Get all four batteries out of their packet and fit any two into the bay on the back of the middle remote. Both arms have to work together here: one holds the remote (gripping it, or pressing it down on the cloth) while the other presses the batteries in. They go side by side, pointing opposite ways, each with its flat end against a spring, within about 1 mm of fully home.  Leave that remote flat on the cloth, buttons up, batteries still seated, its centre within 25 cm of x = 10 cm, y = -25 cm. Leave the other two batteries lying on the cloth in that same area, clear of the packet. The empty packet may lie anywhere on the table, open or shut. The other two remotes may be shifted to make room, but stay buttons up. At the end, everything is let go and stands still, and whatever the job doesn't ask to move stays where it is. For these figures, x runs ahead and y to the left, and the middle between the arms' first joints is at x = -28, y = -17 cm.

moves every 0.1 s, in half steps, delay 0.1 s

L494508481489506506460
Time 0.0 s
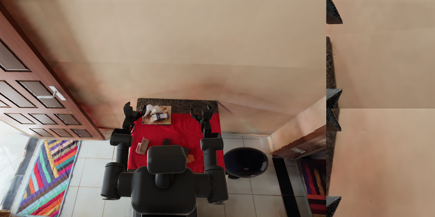C562 R567794419492527596600497509108e570789273 L455792423520526594598498479108e433789281

L488516462478510512460
L479514445471514518460
L477516433465518521468e414474527
L472514428462518524485e408464540
L467518427460518526493
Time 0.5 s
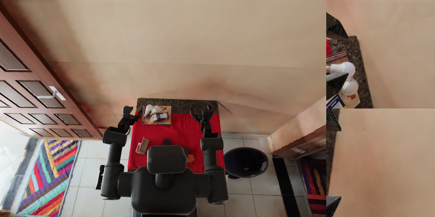C562 R567794419492527596600497509108e570789273 L451800407526557578594504465058e419784285

L471516426460520526500
L475518425458522526500
L458522423457520531500e358360575
L453530403447524533500e363330582
L442532389440526538500e383316588
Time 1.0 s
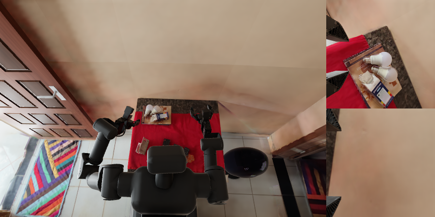C562 R567794419492527596600497509108e570789273 L450807388526584548583506445057e396763301

L428532384437524541500e411314589
L424532393443526540500e442330579
L428528414454528537500e472360567
L453526436469536528500e491400549
L472524450478542523500e501432535
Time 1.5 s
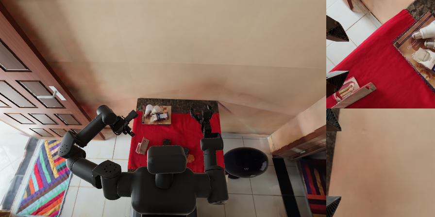C562 R567794419492527596600497509108e570789273 L440815368510599510566501425057e385737314

L490520467491548514500
L502520477498552509500
L507522472497558507500
L506524470497558507500
L501524473499554506500
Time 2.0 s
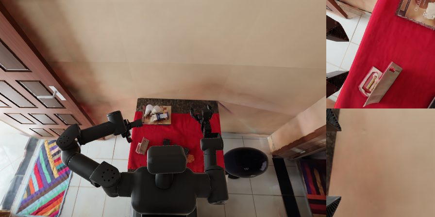C562 R567794419492527596600497509108e570789273 L440821361504600503518502402057e384725317

L501526475497554505500
L501526475497552505500
L500524478499548506500
L502518479499540504500
L503516483496534503500
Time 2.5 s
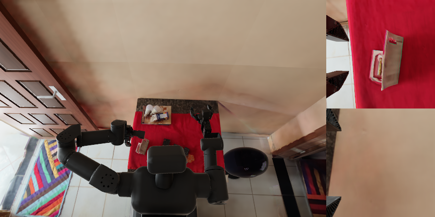C562 R567794419492527596600497509108e570789273 L441827357501600500475501403057e383720317

L500508492498518502500
L498502498
hold
hold
L520516490
L539532480
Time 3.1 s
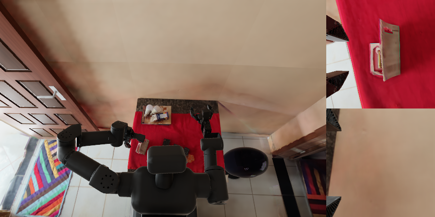C562 R567794419492527596600497509108e570789273 L443829355500600501471501404057e386722320

L557538468498500498500
L565536467
L570518470
L568500472
L566492481
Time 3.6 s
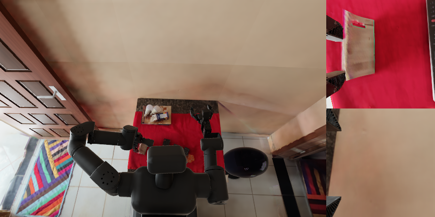C562 R567794419492527596600497509108e570789273 L459834349500600500472500404057e395729329

L566494481
L560500482
L557504481
L548508485
L540510488
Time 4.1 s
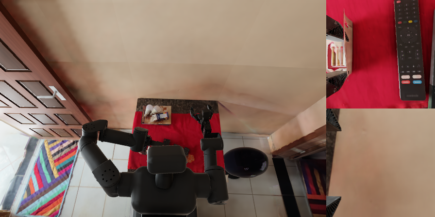C562 R567794419492527596600497509108e570789273 L472834345500600500471500404057e403735334

L506510497
L478508504
L450510514
L440514518
L444512517
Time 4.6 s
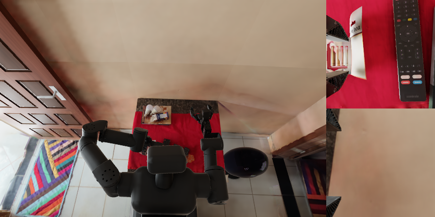C562 R567794419492527596600497509108e570789273 L465837347501600500471500404057e401734332

L456510513
L477504507
L490502502
hold
hold
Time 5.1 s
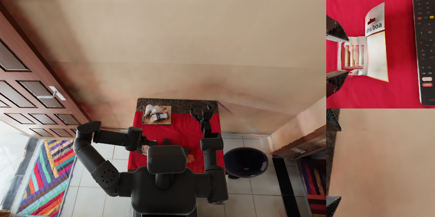C562 R567794419492527596600497509108e570789273 L461839348500600500471500404057e398732330

L502504500
L504508499
L506512497
L506512497
L504510499
L502508500
L502508500
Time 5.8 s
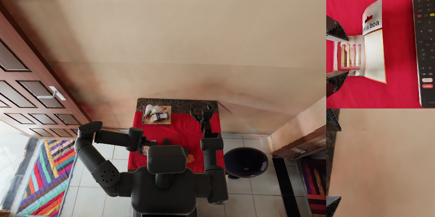C562 R567794419492527596600497509108e570789273 L461841348500600500471500404057e398733331

L502508500
L502508500
L500500500
hold
hold
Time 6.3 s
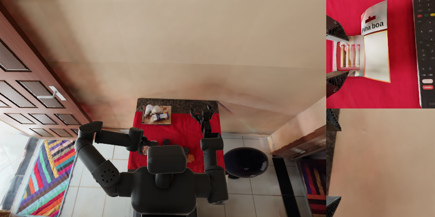C562 R567794419492527596600497509108e570789273 L462841348500600500471500404056e398733331

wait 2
L500500498500500500491
L498500498500502500491
L498500498500502500481
L498502500500500502485
L498502500500500502489
L498504500500500500494
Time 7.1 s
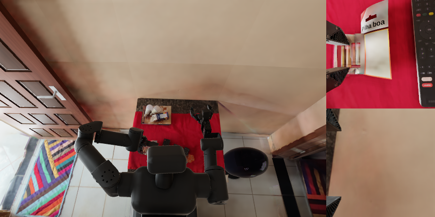C562 R567794419492527596600497509108e570789273 L462841348500600500470500405043e398733331

L498504500500500500494
L498504500500500500494
L498496500500500500504
L498490502
L498484500
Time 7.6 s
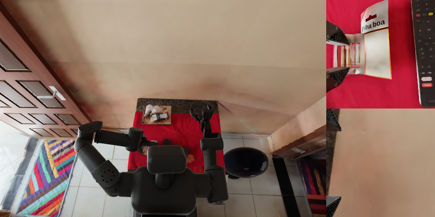C562 R567794419492527596600497509108e570789273 L462840348500600500470500405043e398732330

L500480498
L498470492
L495462487
L498474492
L500490500
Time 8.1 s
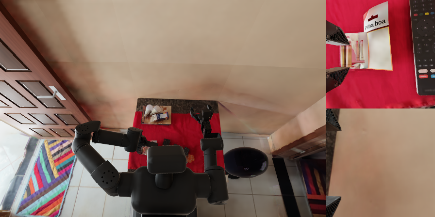C562 R567794419492527596600497509108e570789273 L461834345500600500470500405043e397730330

hold
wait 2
L505498515500494502500
L510500531500490502500
L523500553500486500500
L525500566500480500500
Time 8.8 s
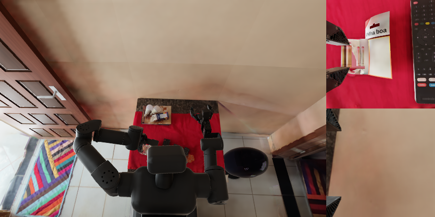C562 R567794419492527596600497509108e570789273 L463834353499600500478499402043e401732333

L530502580502476500500
L530506582500474500500
L526514568500474500500
L521522553500476500500
L514530530500480500500
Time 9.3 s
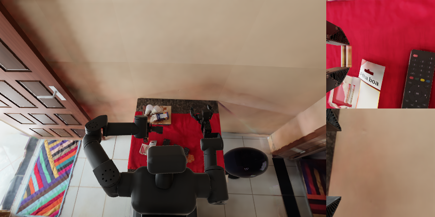C562 R567794419492527596600497509108e570789273 L469837370499600500500500400043e409737337

L510530518500484500500
L505524503498490498500
L502516500
L502508500500498500514
L502504500500500500510
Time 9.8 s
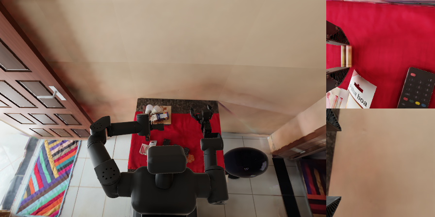C562 R567794419492527596600497509108e570789273 L470841371499600500506500400048e413741337

L502502500500500500507
hold
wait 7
L500484500
L500468500
L506454501502498500500
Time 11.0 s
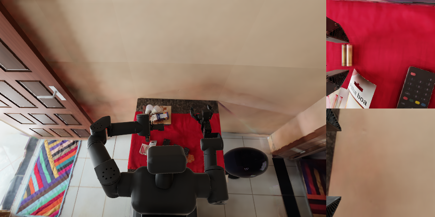C562 R567794419492527596600497509108e570789273 L470837371499600499507500400052e413740338

L508448498502494500500
L524450489502486498500
L536454485502478498500
L561462466499468496500e552468535
L568456470502456500500e560468535
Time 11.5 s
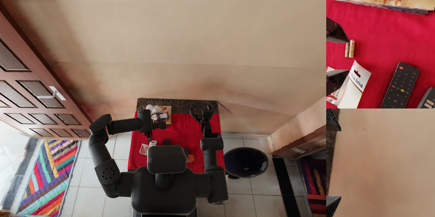C562 R567794419492527596600497509108e570789273 L476829366500600499519499402052e416738340

L586448459500442500500e560456537
L606440449500430500500e558446536
L614446445500418502500e553454530
L611454444500408508500e549470523
L601482442498402513500e548498515
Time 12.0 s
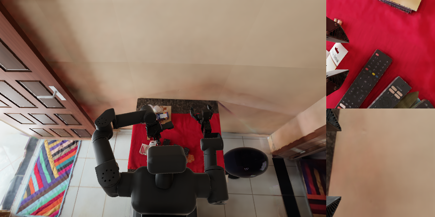C562 R567794419492527596600497509108e570789273 L498823356507600501554497416052e425736344

L586510438495404517500e546524505
L569544434493420516500e546548497
L567562434495440507500
L561556445498458500500
L556546454498466498500
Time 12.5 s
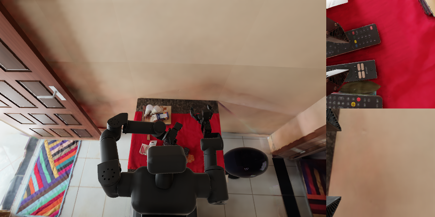C562 R567794419492527596600497509108e570789273 L516833344500600501592500461052e434743344

L529526472498480500500e524520495
L508510486e509498502
hold
hold
hold
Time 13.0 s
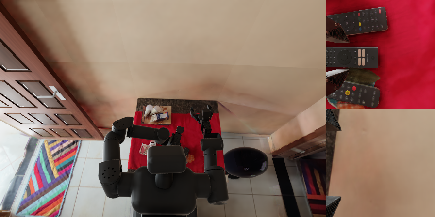C562 R567794419492527596600497509108e570789273 L519835341500600500594500466052e438747343

L505510503500502498500
L507522505
L503530506
L500534500
L497526496
L497520496
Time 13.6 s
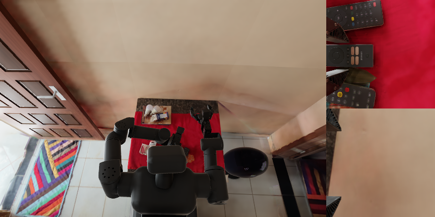C562 R567794419492527596600497509108e570789273 L520842342501600500594500465052e440748342

L500510498500502500478
L498504498498500500478
L500502498498500500483
L498502500500500500488
L498502500500500500488
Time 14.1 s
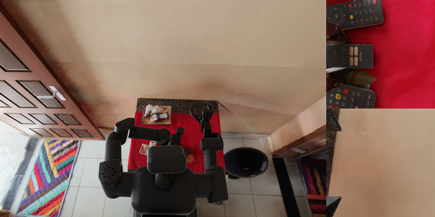C562 R567794419492527596600497509108e571789272 L520843342501600500594499465042e440749342

L498502498500500500488
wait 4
R493500487509492494460 L500486500
R487500474518484488460 L500470500
R481518457521476482465e572480439 L503454506499500494490
R476520448526470479479e582472441 L502446510499498486490
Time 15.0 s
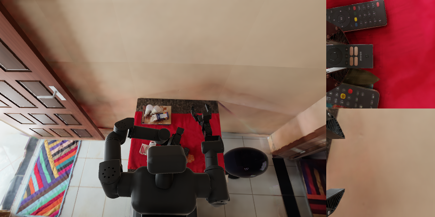C562 R564791415483515598598489518073e576788267 L519839341501600498594498465042e436748342

R476524441528466476494 L498446513498498478490
R474526438528466476500 L498448511495496473490
R476522441532468475500 L492454514493496463490
R475520444532468475500 L491458514492496457490
R475518446530468476500 L485462517489492455490
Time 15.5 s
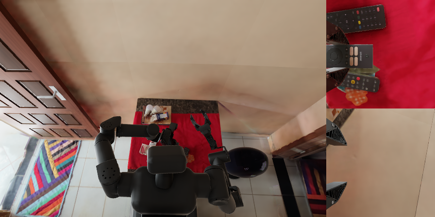C562 R556794400455492589583459539068e589783262 L518827343531595493590469469042e419744338

R476510448532466477500 L487462515488494451490
R472512450534466477500 L483466518489494453490
R471512455534468475500 L483466516489492453490
R464510460534468477500 L483466518489492453490
R460508463534468477500 L483468516489492453490
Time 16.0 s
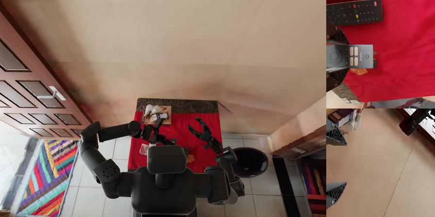C562 R547796384426480564556430543068e592781277 L515818346570570486567429480042e400744328

R455506468535468479500 L483470518489492453490
R456502472535468481500 L481470516489494453490
R455494478537468481500 L481470518489494453490
R445506458541460472500e539450562 L483470518487492454490e497532474
R436510445545456469500e530456551 L483474516487492456490e504536479
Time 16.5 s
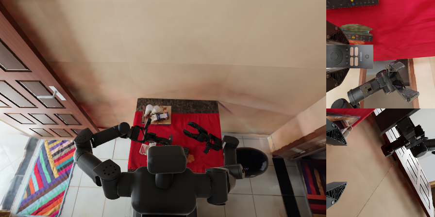C562 R533800374407482533529409530068e594775298 L511808350596525485525403493042e395748320

R434512444547454468500e525460542 L485474515490494457490
R437510449542458474500 L490478512491496465490
R443512456534464477500 L494482511492496471490
R454510464527472481500 L497490507495498485490
R464504472524476485500e512478520 L501498504
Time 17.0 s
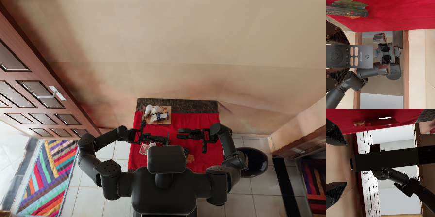C562 R520803363400496500504400506068e598769305 L508804351599501487501400501042e396753318

R481502485513488493500e513482514 L503494504
R495502495504496497500 L503494504
R502504498 L503494504
L502496502
L500496502
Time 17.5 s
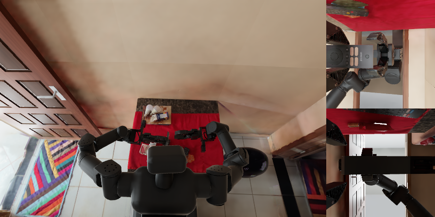C562 R518803362400500495500400500068e598767306 L508803352599500487500400501042e397753318

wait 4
R475500499500500498489
R453502497502500498489
R450496494500498502491
R458498494
R471498498
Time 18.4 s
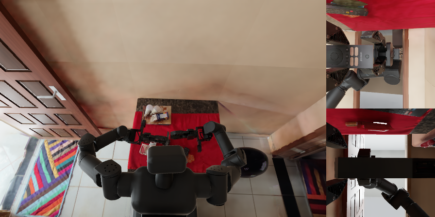C562 R508804361400501494499400499057e597769306 L508803352599500487500400501042e397753318

R479498496e503496504
R487498498498502502473e509492502
R499506496500500498473
R502502498500498500480
R500500498500500500489
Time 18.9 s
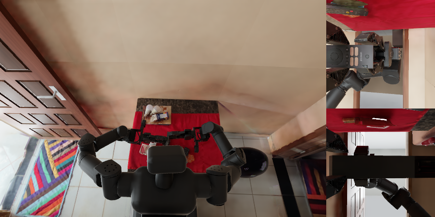C562 R506803361400500495500400500042e596769307 L508803352599500487500400500042e397753318

R500502500500500500488
R500502500500500500488
hold
hold
hold
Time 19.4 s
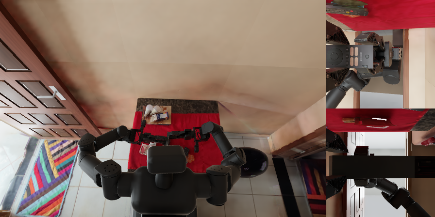C562 R506803361400500495500400500042e596769307 L508803352599500487500400500042e397753318

hold
L500500500500500500515
L500500500500500500515
L500500500500500502513
L500502500502500502505
hold
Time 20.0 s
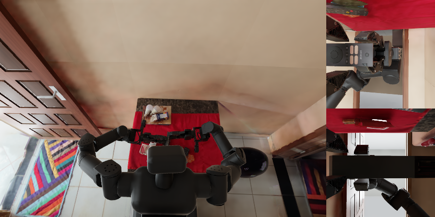C562 R506804361400501495499400500042e597768306 L508803352599500487500400500057e396753318

hold
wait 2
R520500500495504497490 L472504501507506505500
R541500502491508494490 L442506503514512509500
R556512505485516487490 L431508509522518516500
R554516508478520484490 L434512507528524519500
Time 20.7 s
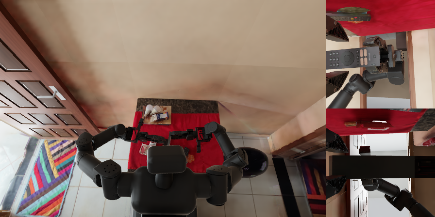C562 R512803362400505501495400506042e601767302 L499805352597509479507401490057e395749319

R548522507472526481490e547486450 L446514504532528520500
R540528508469530478490e555482438 L455520499533530524500
R534542497464530472490 L464520493535534524500
R527540495462530473490 L468520494535534522500
R525538493462530473490 L470520494535532522500
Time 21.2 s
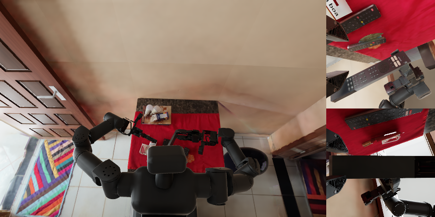C562 R522809366407529523481410538043e612763289 L487811351583538460519412456057e394741323

R526534497462530475490 L469520490535534524500
R526530495464530474490 L467520490535534524500
R524530497464530472490 L468520492535532524500e494484501
R524526497464530474490 L466522490535532524500e494486499
R524524499464532474490 L470520492535532522500
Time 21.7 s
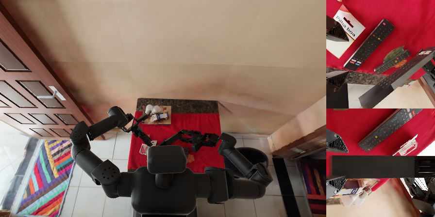C562 R530819368430563533480437575043e620756279 L477818349555571457516440421057e393734325

R526524499464532474490 L467522490533534522500
R524522499467530476490 L466522490533534524500
R525520503467530476490 L466524490535532524500
R522518506467530476490 L465522488535534524500
R520518510467532476490 L469528488533534524500
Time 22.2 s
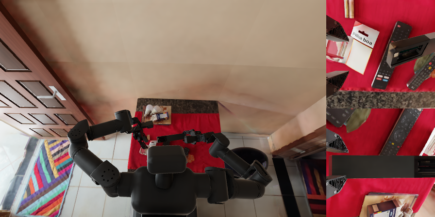C562 R539827368458587525495471595043e616759284 L468825348526593473499472404057e393731326

R518516511467532476490 L476534490533534524500
R514520511471528479490 L484542489533532522500
R514524511473526479490 L488548488531532522500
R512534508476522482490 L492548489524528520500
R504538509483516487490 L498544490522524516500
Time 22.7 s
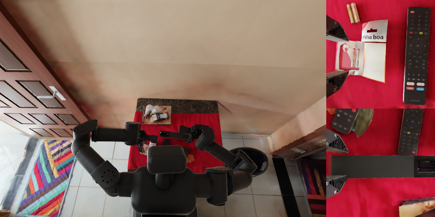C562 R544835369480598508516495599043e606766297 L464836349503600498475499403057e397731330

R505540503486512489490 L497526493512512510500
R502538502490508492490 L499510486
R500522502495504497490
R502506502
hold
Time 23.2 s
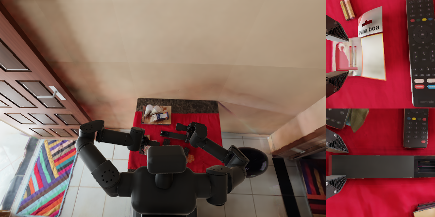C562 R544841369484599503521501598043e601768302 L464838348500600501472501404057e400733332

hold
R500502500
R502506500
R502510500
R502512500
R502512498
R504512497
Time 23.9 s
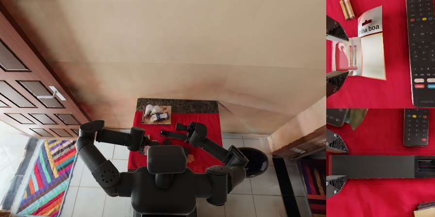C562 R544842370484599503521500598043e601768302 L464838347500600501472501404057e400733332

R504512497500500498490
R500500500500500500490
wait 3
L500504500
L500510500
L498512500498498500500
L500512498
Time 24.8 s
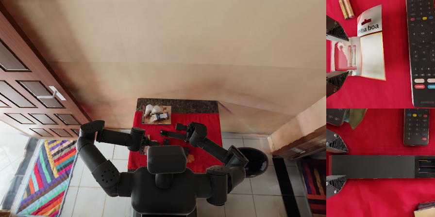C562 R544843370484599503520500598043e600768302 L464840347500600501472500404057e400734332

L500510498
L502508500
L500508502
L500508502
L500500500
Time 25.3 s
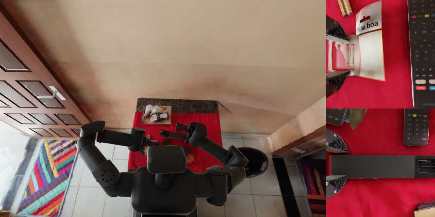C562 R544843370484599503520500598043e600768302 L464841347500600500473500404057e401735332

L500500500
L500498500
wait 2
L498500500500500500491
L498500500500500500491
L498500500500500500481
L498502500500500500484
L498502500500500500489
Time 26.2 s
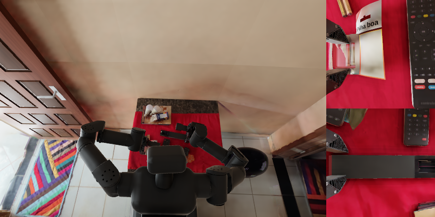C562 R544843370484599503520500598043e600768302 L464841347500600500472500404043e401735332

L496504501500498500494
L496504501500498500494
L498504500500500500494
L498498500500500500504
L498490500
L498470502
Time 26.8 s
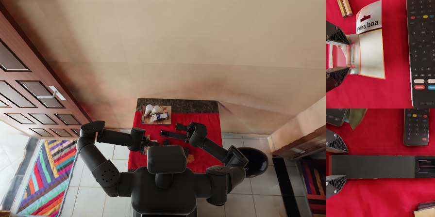C562 R544843370484599503520500598043e600768302 L464840347500600500473500404043e400733332

L501452504
L506430511
L509418513
L509448515
L504482511
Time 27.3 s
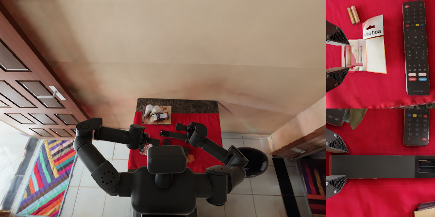C562 R544843370484599503520500598043e600768302 L465826348500600500473500404043e399728333

hold
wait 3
L507498507500490500500
L517496513502478500500
L531494524504466499500
L540494529504458499500
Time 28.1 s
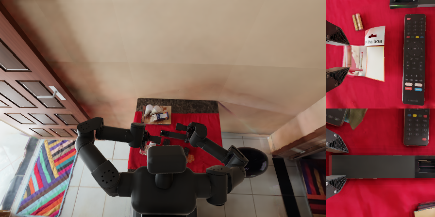C562 R544843370484599503520500598043e600768302 L467825351499600502488501401043e403730335

L551494533504450497500
L555486550506440501500e576486546
L565482561508428500500e583488547
L576480567508418500500e585474547
L580482574509412502500e586464544
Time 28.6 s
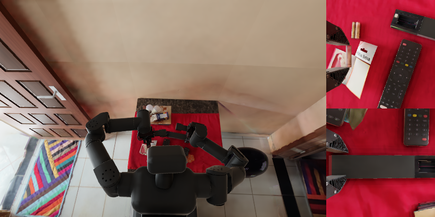C562 R544843370484599503520500598043e600768302 L479825357500600503525503403043e417732342

L573486582509408506500e583466541
L561490584508410511500e578474532
L549498576508420511500e567488521
L540510557508438509500
L538516539503446506500
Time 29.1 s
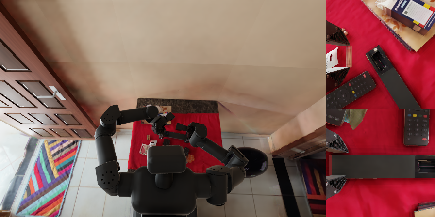C562 R544843370484599503520500598043e600768302 L493824372492599506577510437043e430730347

L537530532503448504500
L532540528503448504500
L526546517501456504500
L519546513501466504500
L511536504498478502500
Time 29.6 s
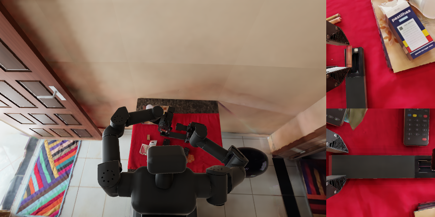C562 R544843370484599503520500598043e600768302 L501832379487599504596514474043e439735347

L506526501498488500500
L502512502
L500504500
hold
hold
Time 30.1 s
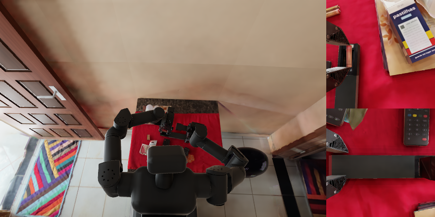C562 R544843370484599503520500598043e600768302 L501835379487599503597514479043e442738346

L499504496
L499508494
L498508492
L497508493500498502500
L497508496
L499508496
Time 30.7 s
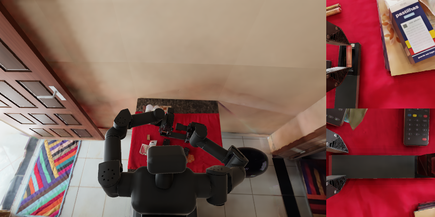C562 R544843370484599503520500598043e600768302 L501837378486599503597514480043e442739346

L500508498
L500508500
L500510500
L500510498
L500500500
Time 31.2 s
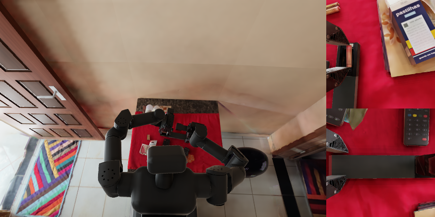C562 R544843370484599503520500598043e600768302 L501838378486599503597514481043e442740346

hold
hold
hold
L500500500500500500514
L500500500500500500509
L500500500500500500506
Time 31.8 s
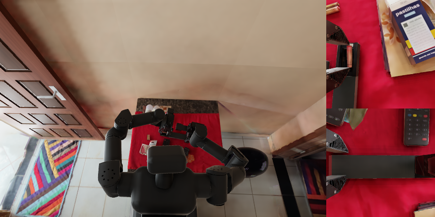C562 R544843370484599503520500598043e600768302 L501838378486599503597514480051e442739346

hold
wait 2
L500488500497500496500
L502476500492500491500
L493480507492498489466
L486492513494498491466
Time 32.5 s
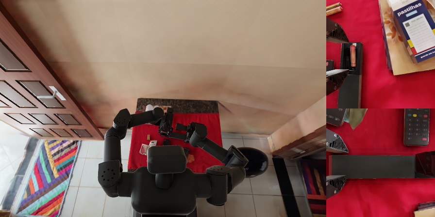C562 R544843370484599503520500598043e600768302 L501836378491600498598509480043e440739346

L484498511495498493475
L488496511495498493491
L488496512497498493500
L486498513497498493500
L490498510
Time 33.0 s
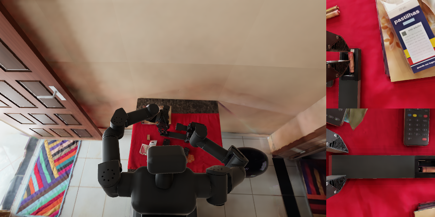C562 R544843370484599503520500598043e600768302 L497836380498600493598501480017e437738346

L495496507
L501496504
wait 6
L500506498498502498500
L500514498
L501518496
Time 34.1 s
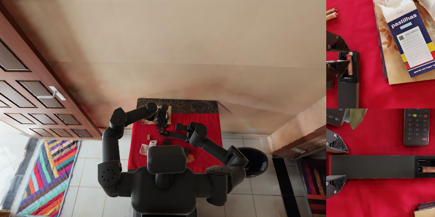C562 R544843370484599503520500598043e600768302 L497836381499600493598500480017e438738346

L504516491
L508514490
L510514490
L510514490
L512510488
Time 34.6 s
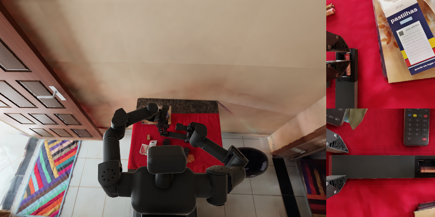C562 R544843370484599503521500598043e600768302 L499838380499600493598500480017e439739346

L512506488
L512504488e507516495
L514502487e507516495
L514504487
L510506490
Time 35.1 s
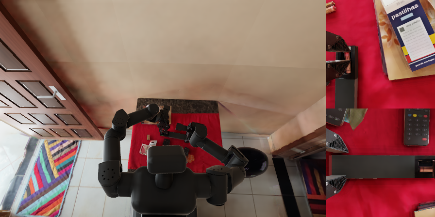C562 R544843370484599503520500598043e600768302 L500838380498600493598501480017e440741345

L510506490
L510506490
L510508490
L499506494
L487504494
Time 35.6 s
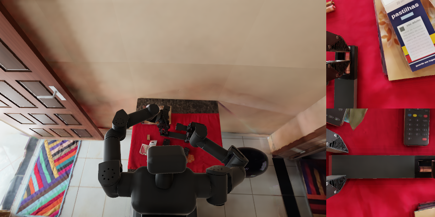C562 R544843370484599503520500598043e600768302 L499839379498600493598500480017e439741345

L491494496
L500482500
L512488498500502500490
L516500497500502500490e511512496
L515508495500502500493e513516495
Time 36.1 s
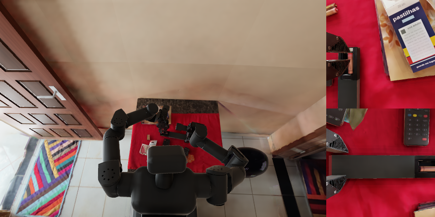C562 R544843370484599503520500598043e600768302 L500837379498600493598500479007e439741345

L511512492
L505512493
L500512492
L500514490
L498514490
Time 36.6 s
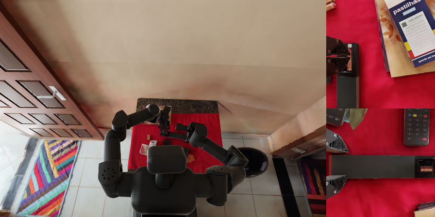C562 R544843370484599503520500598043e600768302 L501839378499600493598500479005e439743345

L496512489
L496512491
L496510491
L496508491
L496506491
L500500500500500500500
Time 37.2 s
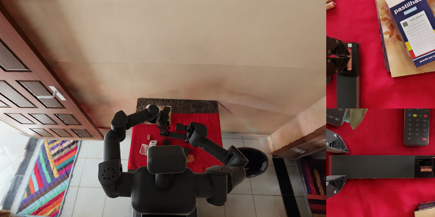C562 R544843370484599503520500598043e600768302 L500839378499600493598500479004e438743345

L500500500
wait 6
L497488496500504500500
L495474495500506500500
L486458489500520500540
L478448482502532500540
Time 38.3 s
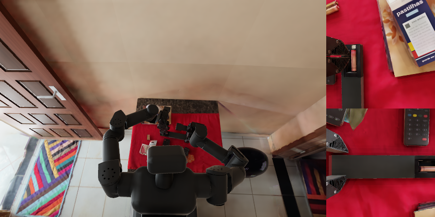C562 R544843370484599503520500598043e600768302 L499835376498600493596499472014e435740345

L469452476504542499540
L463460468502550498524
L462476463502552498512
L461488465502550500500
L462492461500550498500
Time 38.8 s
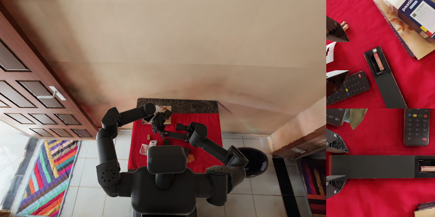C562 R544843370484599503520500598043e600768302 L488827367497600496572500430056e426735345

L462492463502552498500
L462494461502552498500
L463496456499550496500
L463496458499550496500
L465496456500550498500e459484488
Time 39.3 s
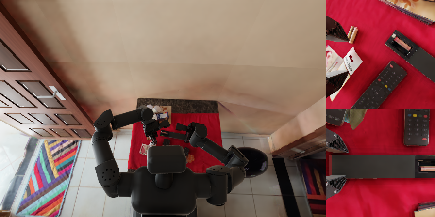C562 R544843370484599503520500598043e600768302 L478826358497600499536500407056e418736342

L467504457500550498500e455470488
L463512465502552498500
L466534462500552498500
L468550461500552498500
L464552464498546502500e486450501
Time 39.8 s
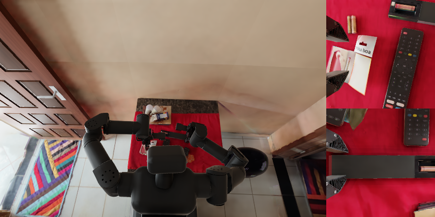C562 R544843370484599503520500598043e600768302 L471833350501600500491500400056e409730339

L466546472498536502500e494464503
L477526488500520502500
L486508492
hold
hold
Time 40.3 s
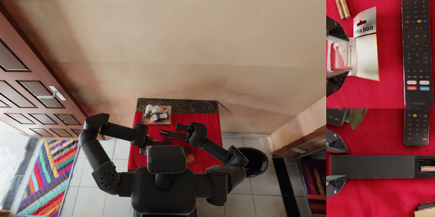C562 R544843370484599503520500598043e600768302 L467838347500600500475500403056e407725339

hold
L500504498500494500500
L500508498500490500500
L500512498500488500500
L500512498500488500500
L500510498500494500500
L498508500
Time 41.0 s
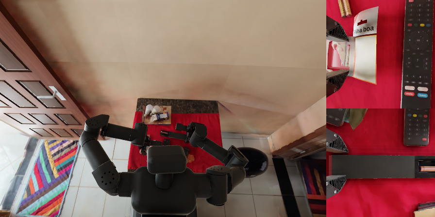C562 R544843370484599503520500598043e600768302 L467841346500600500482500402056e407728338

L498508500
L498508498
L500508498
L500500500
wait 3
L500500498500500500492
L500500498500500500492
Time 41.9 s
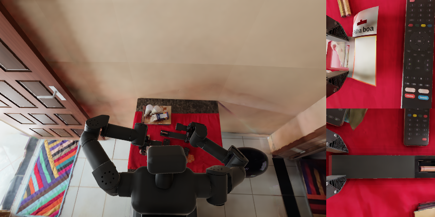C562 R544843370484599503520500598043e600768302 L467841346500600500483500402055e407729338

L500500500500500500481
L498500502500500500484
L498502502500500500488
L498504500500500500494
L498504500500500500494
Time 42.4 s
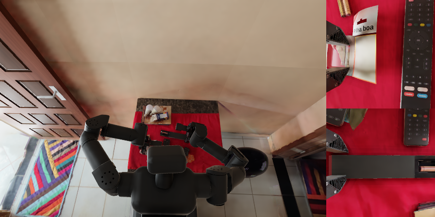C562 R544843370484599503520500598043e600768302 L467841346500600500482500402043e407728338

L498504500500500500494
L498496502500500500504
L498490502
L498470502
L500452502
L506432511
L509420515
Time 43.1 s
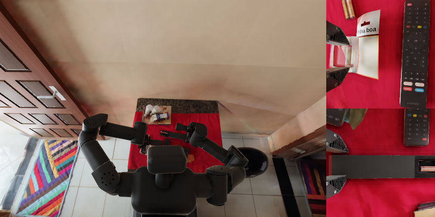C562 R544843370484599503520500598043e600768302 L467832346500600498482498402043e406724338

L507448515
L504482509e505482503
Le505490503
L499498504
hold
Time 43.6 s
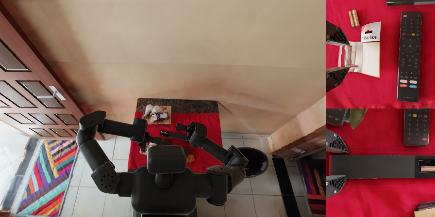C562 R544843370484599503520500598043e600768302 L468825347500600500482500402043e406718339

hold
hold
L508498509502508500500
L515496513502518500500
L525494522502532500500
L530492529504540499500
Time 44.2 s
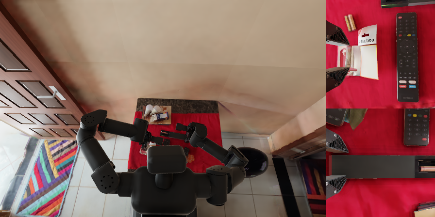C562 R544843370484599503520500598043e600768302 L472825350502600500469501405043e409714340

L534492538506546501500
L537494542504550501500
L537496544504552499500
L537500546504550497500
L537502546504550497500
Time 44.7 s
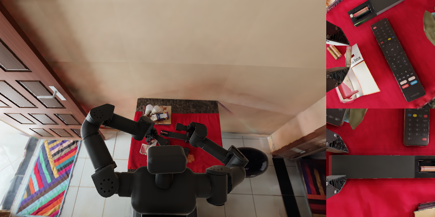C562 R544843370484599503520500598043e600768302 L483823360505600503430506429042e418705344

L540502547504550497500
L540502547504550499500
L542502549504550497500
L541508545504550497500e531524512
L537518544502548498500e533538514
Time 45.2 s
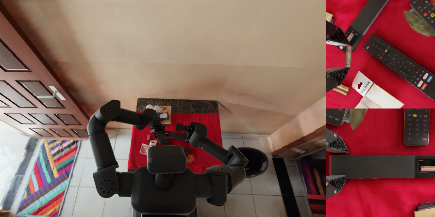C562 R544843370484599503520500598043e600768302 L495824372509600503405510471042e428705347

L539530533499546496500
L535536532501546496500
L525540522499538496500
L516542517500530498500e529558504
L508534511500518500500e513554502
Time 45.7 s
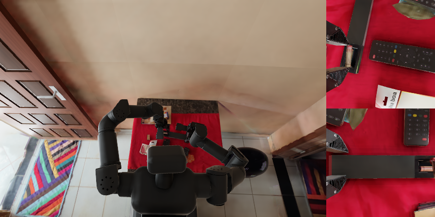C562 R544843370484599503520500598043e600768302 L502833379512599499401512511042e438714350

L510522500498508498500
L506510499
L504504499
hold
hold
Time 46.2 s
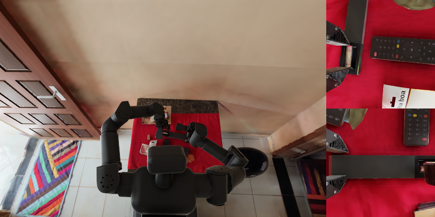C562 R544843370484599503520500598043e600768302 L503835380513599498402513513042e439720350

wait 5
L502502500
L502504500
L502506498500500498500
L502508498e487524496
L500508500e485528497
L504508497
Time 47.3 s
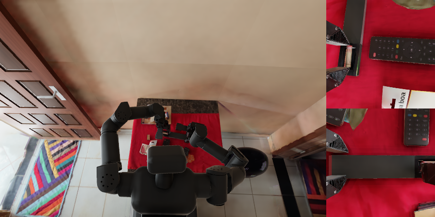C562 R544843370484599503520500598043e600768302 L504837379513599498402514514042e439722349

L502508500
L498508500
L498508500
L498508500e493522495
L500500500
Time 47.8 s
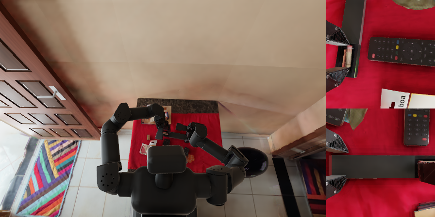C562 R544843370484599503520500598043e600768302 L504838379514599498402514514042e438725349

L500500500500500500500
hold
hold
L498500500500500500514
L498500500500500500509
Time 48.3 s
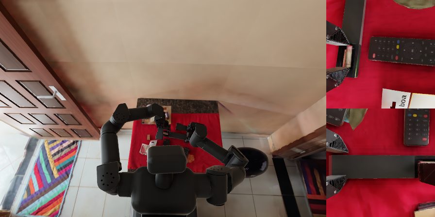C562 R544843370484599503520500598043e600768302 L504838379514599498402514514045e437726349

L498500500500500500506
hold
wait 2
L500488500503502506500
L500476500508504509500
L512480498510506508466
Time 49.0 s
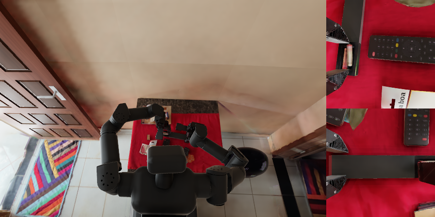C562 R544843370484599503520500598043e600768302 L504836379509600501402509516047e438725349

L515492495508506509466
L517498495507504507475
L515500495507504507491e504516499
L513500493505504507500e504520497
L520500488505502503500
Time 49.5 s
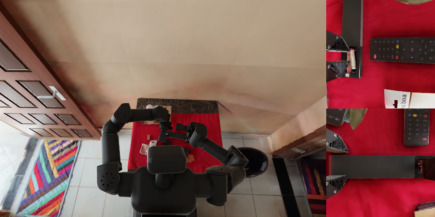C562 R544843370484599503520500598043e600768302 L506835378503600506402501520017e440725349

L515498493505502503500
L511500494
L506500501
hold
hold
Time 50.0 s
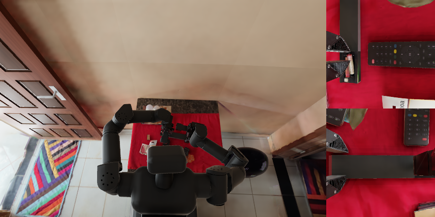C562 R544843370484599503520500598043e600768302 L508835378501600508402500521017e441726349

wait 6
L498508498
L498520498498498500500
L493520497
L491514496e487524494
L485512497e480524494
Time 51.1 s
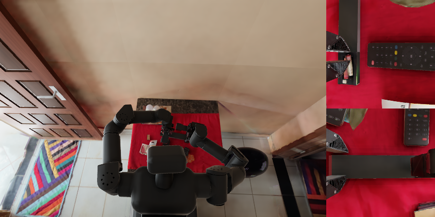C562 R544843370484599503520500598043e600768302 L508837378502600508402500521017e441728349

L483510495
L479508496
L479506496
L479506498
L484504499e483512495
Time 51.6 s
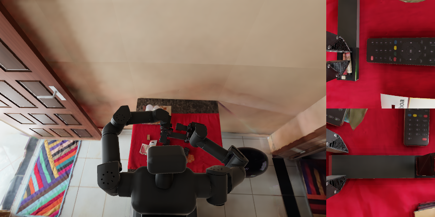C562 R544843370484599503520500598043e600768302 L506837378502600508402501520017e438730348

L484504499e483514495
L486508501
L486508501
L486510501
L486510501
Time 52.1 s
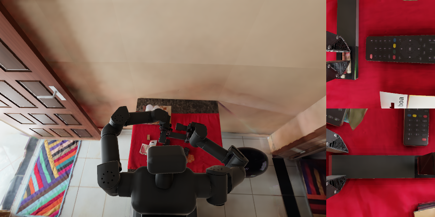C562 R544843370484599503520500598043e600768302 L505838378503600508402501521017e437732348

L486510501
L498508498
L511506496e507520497
L508494500e501516496
L505484503
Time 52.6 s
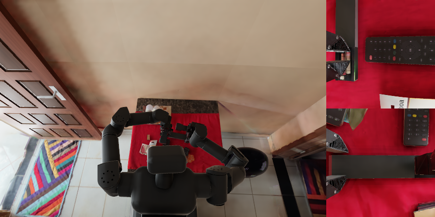C562 R544843370484599503520500598043e600768302 L507838377501600507402500520017e437734347

L492488510500500498490
L484500511502500500490
L485506509502500500493
L492508502
L491512498
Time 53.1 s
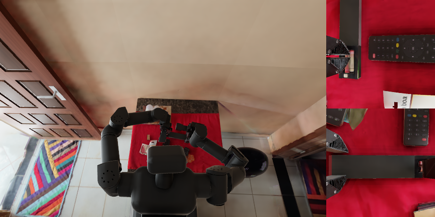C562 R544843370484599503520500598043e600768302 L505838379502600508402501520005e436734347

L491512494
L493512493
L493512493e493520493
L492510489e491520494
L492510489
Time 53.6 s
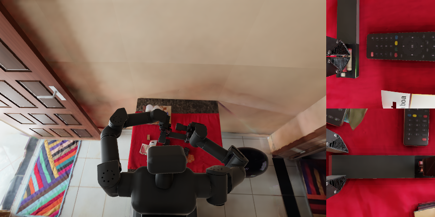C562 R544843370484599503520500598043e600768302 L505839379503600509402501520004e435736346

L492508491
L492506491
L492506489
L500500500500500500500
L500500500
hold
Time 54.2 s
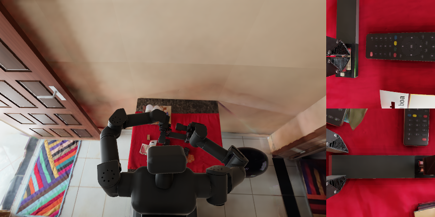C562 R544843370484599503520500598043e600768302 L504839378503600509402501520004e432735346

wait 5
L494476499
L488452500
L481434506498494492540
L473432505497488486540
R508490500502500508490 L456438506494480481540
R516478501503500514490 L452440503491474473534
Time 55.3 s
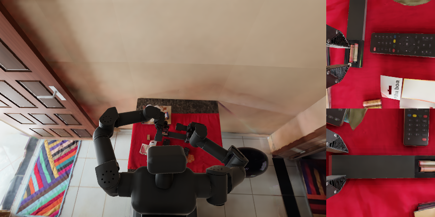C562 R545842370482598503520501598043e602768300 L498825378511599505401510511044e419731343

R519468502505498524490 L442446503490466467522
R508466500506498531490 L437450502489464463512
R504466501507500535490 L446458496485464464500
R494468501508498539490 L456464494483466465500
R490470502508498541490 L476472492479468463500e447516445
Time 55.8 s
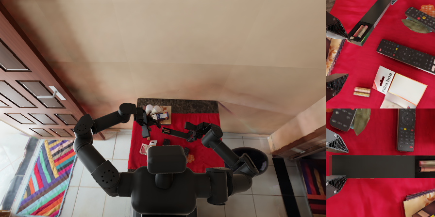C562 R545834370454588507517501599043e609767289 L485813377542591501412541477066e396730330

R488474502506500542490 L486478491475468464500e463520454
R484474503506500542490 L498482490473470465500
R482472503506500544490 L500486490473470467500
R474472503506500544490 L504488489471472467500
R468474502506498544490 L504488489469474465500
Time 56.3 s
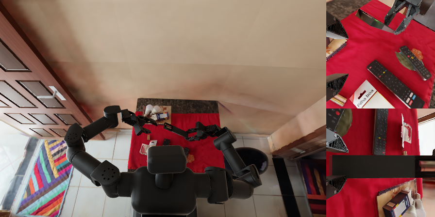C562 R539825370421561510514502599043e608770280 L485807374572569496443556440066e388734320

R456472503506498544490 L507488493469476465500
R448474504506500544490 L505490495467478466500
R438472504507498546490 L507490497463482466500
R433472503507498546490 L507490497461486467500
R430470506506498544490 L509492496461488467500
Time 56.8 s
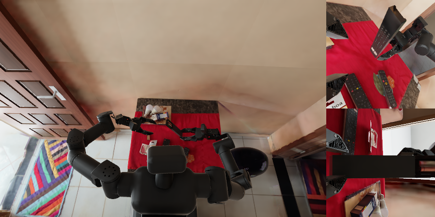C562 R527819370405528511512502599043e597778280 L487802373590543492470547417066e390741318

R428470506506498544490 L510494498461488467500
R430468508506498544490 L518494497461490467500
R432470505506498544490 L523496493459492467500
R440474508507498537490 L533498492459494467500
R449476508506498531490 L539500492461496469500e544562494
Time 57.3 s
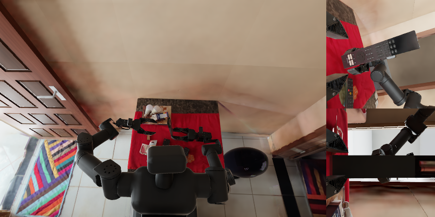C562 R510813370401488508509500600043e580785286 L493799372599506491490515402066e398754318

R471482508503500518490 L542500494466500470500e547560493
R487490507 L540500498468500472500
R497492505e514494508 L524504499483500485500
R499494504e514494508 L508504498
L499498504
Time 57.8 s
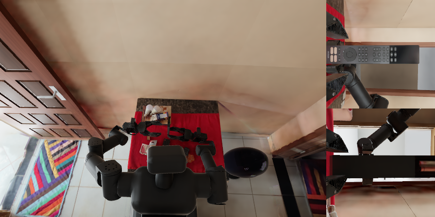C562 R508812371402484509509500600043e575786290 L499800371599490491490499400066e405763317

R496494501 L500496502
R498494502 L500498502
hold
hold
hold
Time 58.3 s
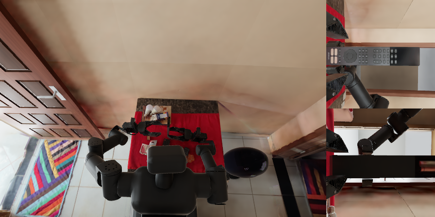C562 R507811371402483508509500600043e575785290 L499800372599490491491499400066e405763318

hold
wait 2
L524496499500500500491
L548494497502498500491
L551494492500500500493
L541498492
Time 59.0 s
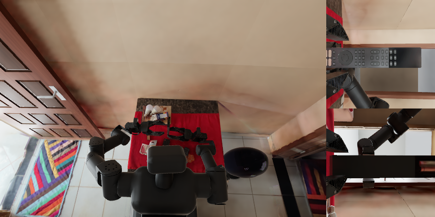C562 R507811371402483509509500600043e576785290 L507798371599489492492500400058e407763318

L527498495
L521498494
L510502498500502502472
L506502497500502500472
L502502500500500500479
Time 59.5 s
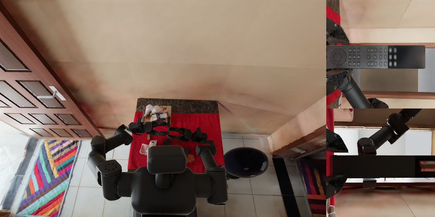C562 R507811371402483509509500600043e576785290 L511798371599490491491500400042e408763319

L500502500500500500488
L500502500500500500488
L500502500500500500488
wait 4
R498500500500500500517
R498500500500500500517
R500500500500500500514
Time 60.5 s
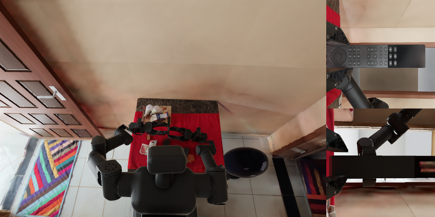C562 R507811371402483509509500600055e576785290 L510798371599490491491500400042e408763319

R500500500500500500506
hold
hold
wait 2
R524504499 L494502501502500508490
R550508496 L488504500503500514490
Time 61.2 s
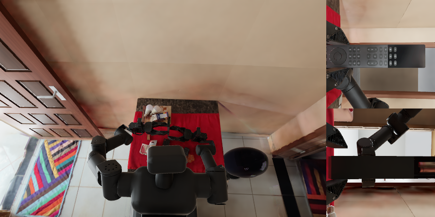C562 R508811370402483508508499600058e577785290 L511799370599492491491500400042e407762320

R575508498499502494500 L483508507504502522490
R585502498500502492500 L487516509506504529490
R592494492500502488500 L493520516510504539490
R594490492497502484500e582472474 L495526517511506545490
R596484491498500480500e589462475 L499526516511506547490
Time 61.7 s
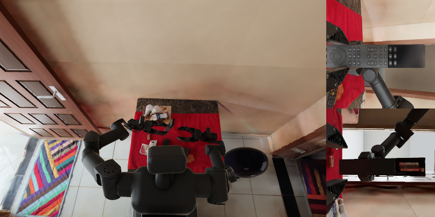C562 R531809370401492509509499600058e590780287 L508807373595528488487502401042e401750324

R591486486498498478500 L500528518512506549490
R589482489498500480500 L501528518512508549490
R594482490496502480500 L502530520514506548490e512462530
R592480490498502480500 L503528516513506546490e523468532
R588480491498500480500 L505526517511506547490
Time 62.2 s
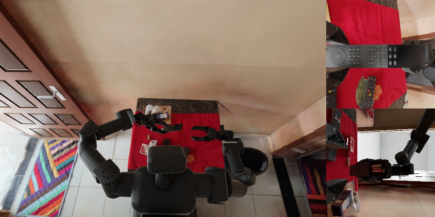C562 R554804367401510509509499600058e607770282 L507818377572568488480504402042e405738333

R576484491497500484500 L506528519512508549490
R566486493497502486500 L505530517512508549490
R538494495498500492500 L503532516512508549490
R514498497 L503532516512508549490
Re509488502 L503538516510506543490
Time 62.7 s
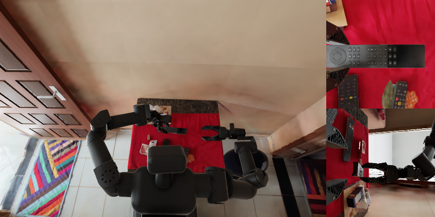C562 R564802366402518508508499600058e614764280 L508828380534594492472502404042e421732343

Re511488502 L503542514510504539490e590502525
R504502499 L500548510507502533490
L507550503505504526490
L502548502504502520490
L502542502503500514490
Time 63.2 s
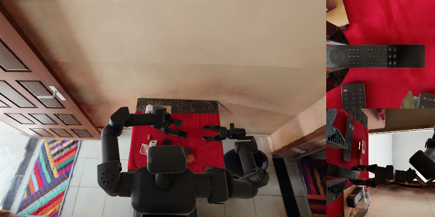C562 R564802366402518508508499600058e615763281 L509839382510599497469500405042e439733348

L498524502501500506490
L496508501e501514496
L496500503
hold
hold
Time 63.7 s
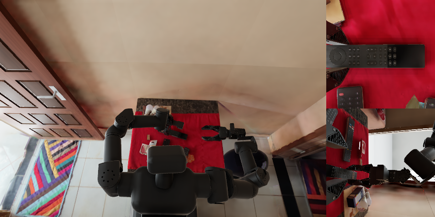C562 R564802366402518508508499600058e615763281 L509841382509600497469500405042e442736347

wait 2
L498502502
L500506502
L500508502
L502510500
L502510500
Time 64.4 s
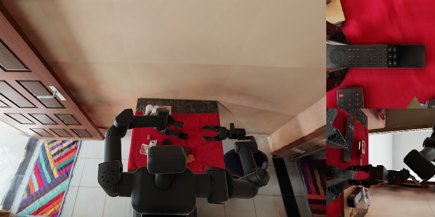C562 R564802366402518508508499600058e615763281 L509842382509600497470500405042e442736347

L500500500
L500500500
hold
hold
L500500500500500500514
L500500500500500500513
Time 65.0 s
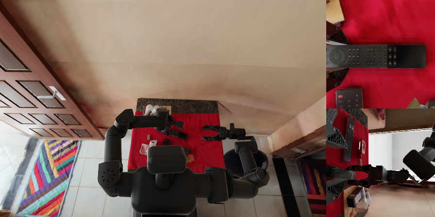C562 R564802366402518508508499600058e615763281 L509842382509600497469500405047e442737347

L500500500500500500511
hold
hold
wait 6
L496478499
L492456500
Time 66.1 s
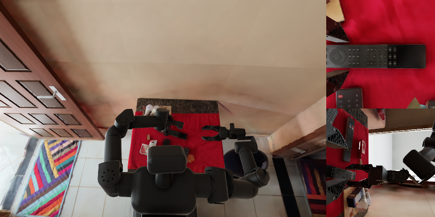C562 R564802366402518508508499600058e615763281 L509841382509600497469500405055e440734347

L474434501
L459422500
L441412499
L432408497e416450488
L433416499e421456483
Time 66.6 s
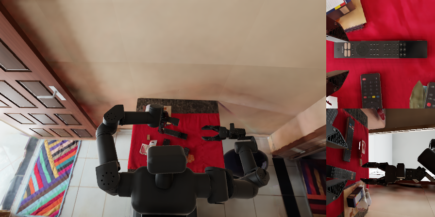C562 R564802366402518508508499600058e615763281 L494820381509600496469499405055e427723347

L442426497
L467458500
L490486502
hold
hold
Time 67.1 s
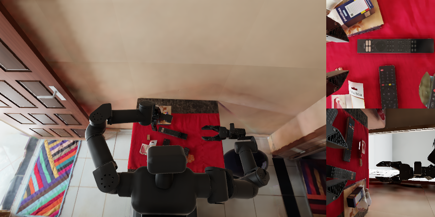C562 R564802366402518508508499600058e615763281 L489812381509600497469500405055e418718345

hold
hold
hold
hold
hold
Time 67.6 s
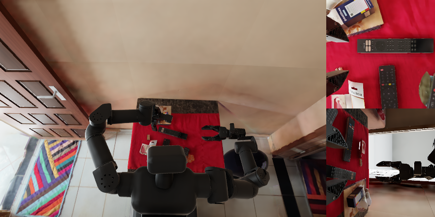C562 R564802366402518508508499600058e615763281 L489812381509600497469500405055e418718345

hold
hold
hold
hold
hold
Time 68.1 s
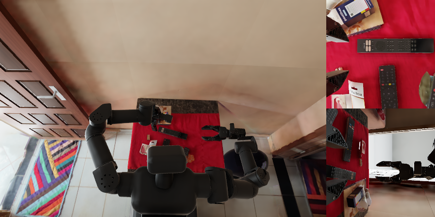C562 R564802366402518508508499600058e615763281 L489812381509600497469500405055e418718345

hold
hold
hold
hold
hold
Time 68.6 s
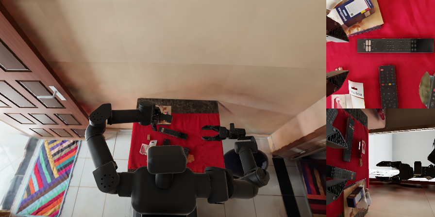C562 R564802366402518508508499600058e615763281 L489812381509600497469500405055e418718345

done
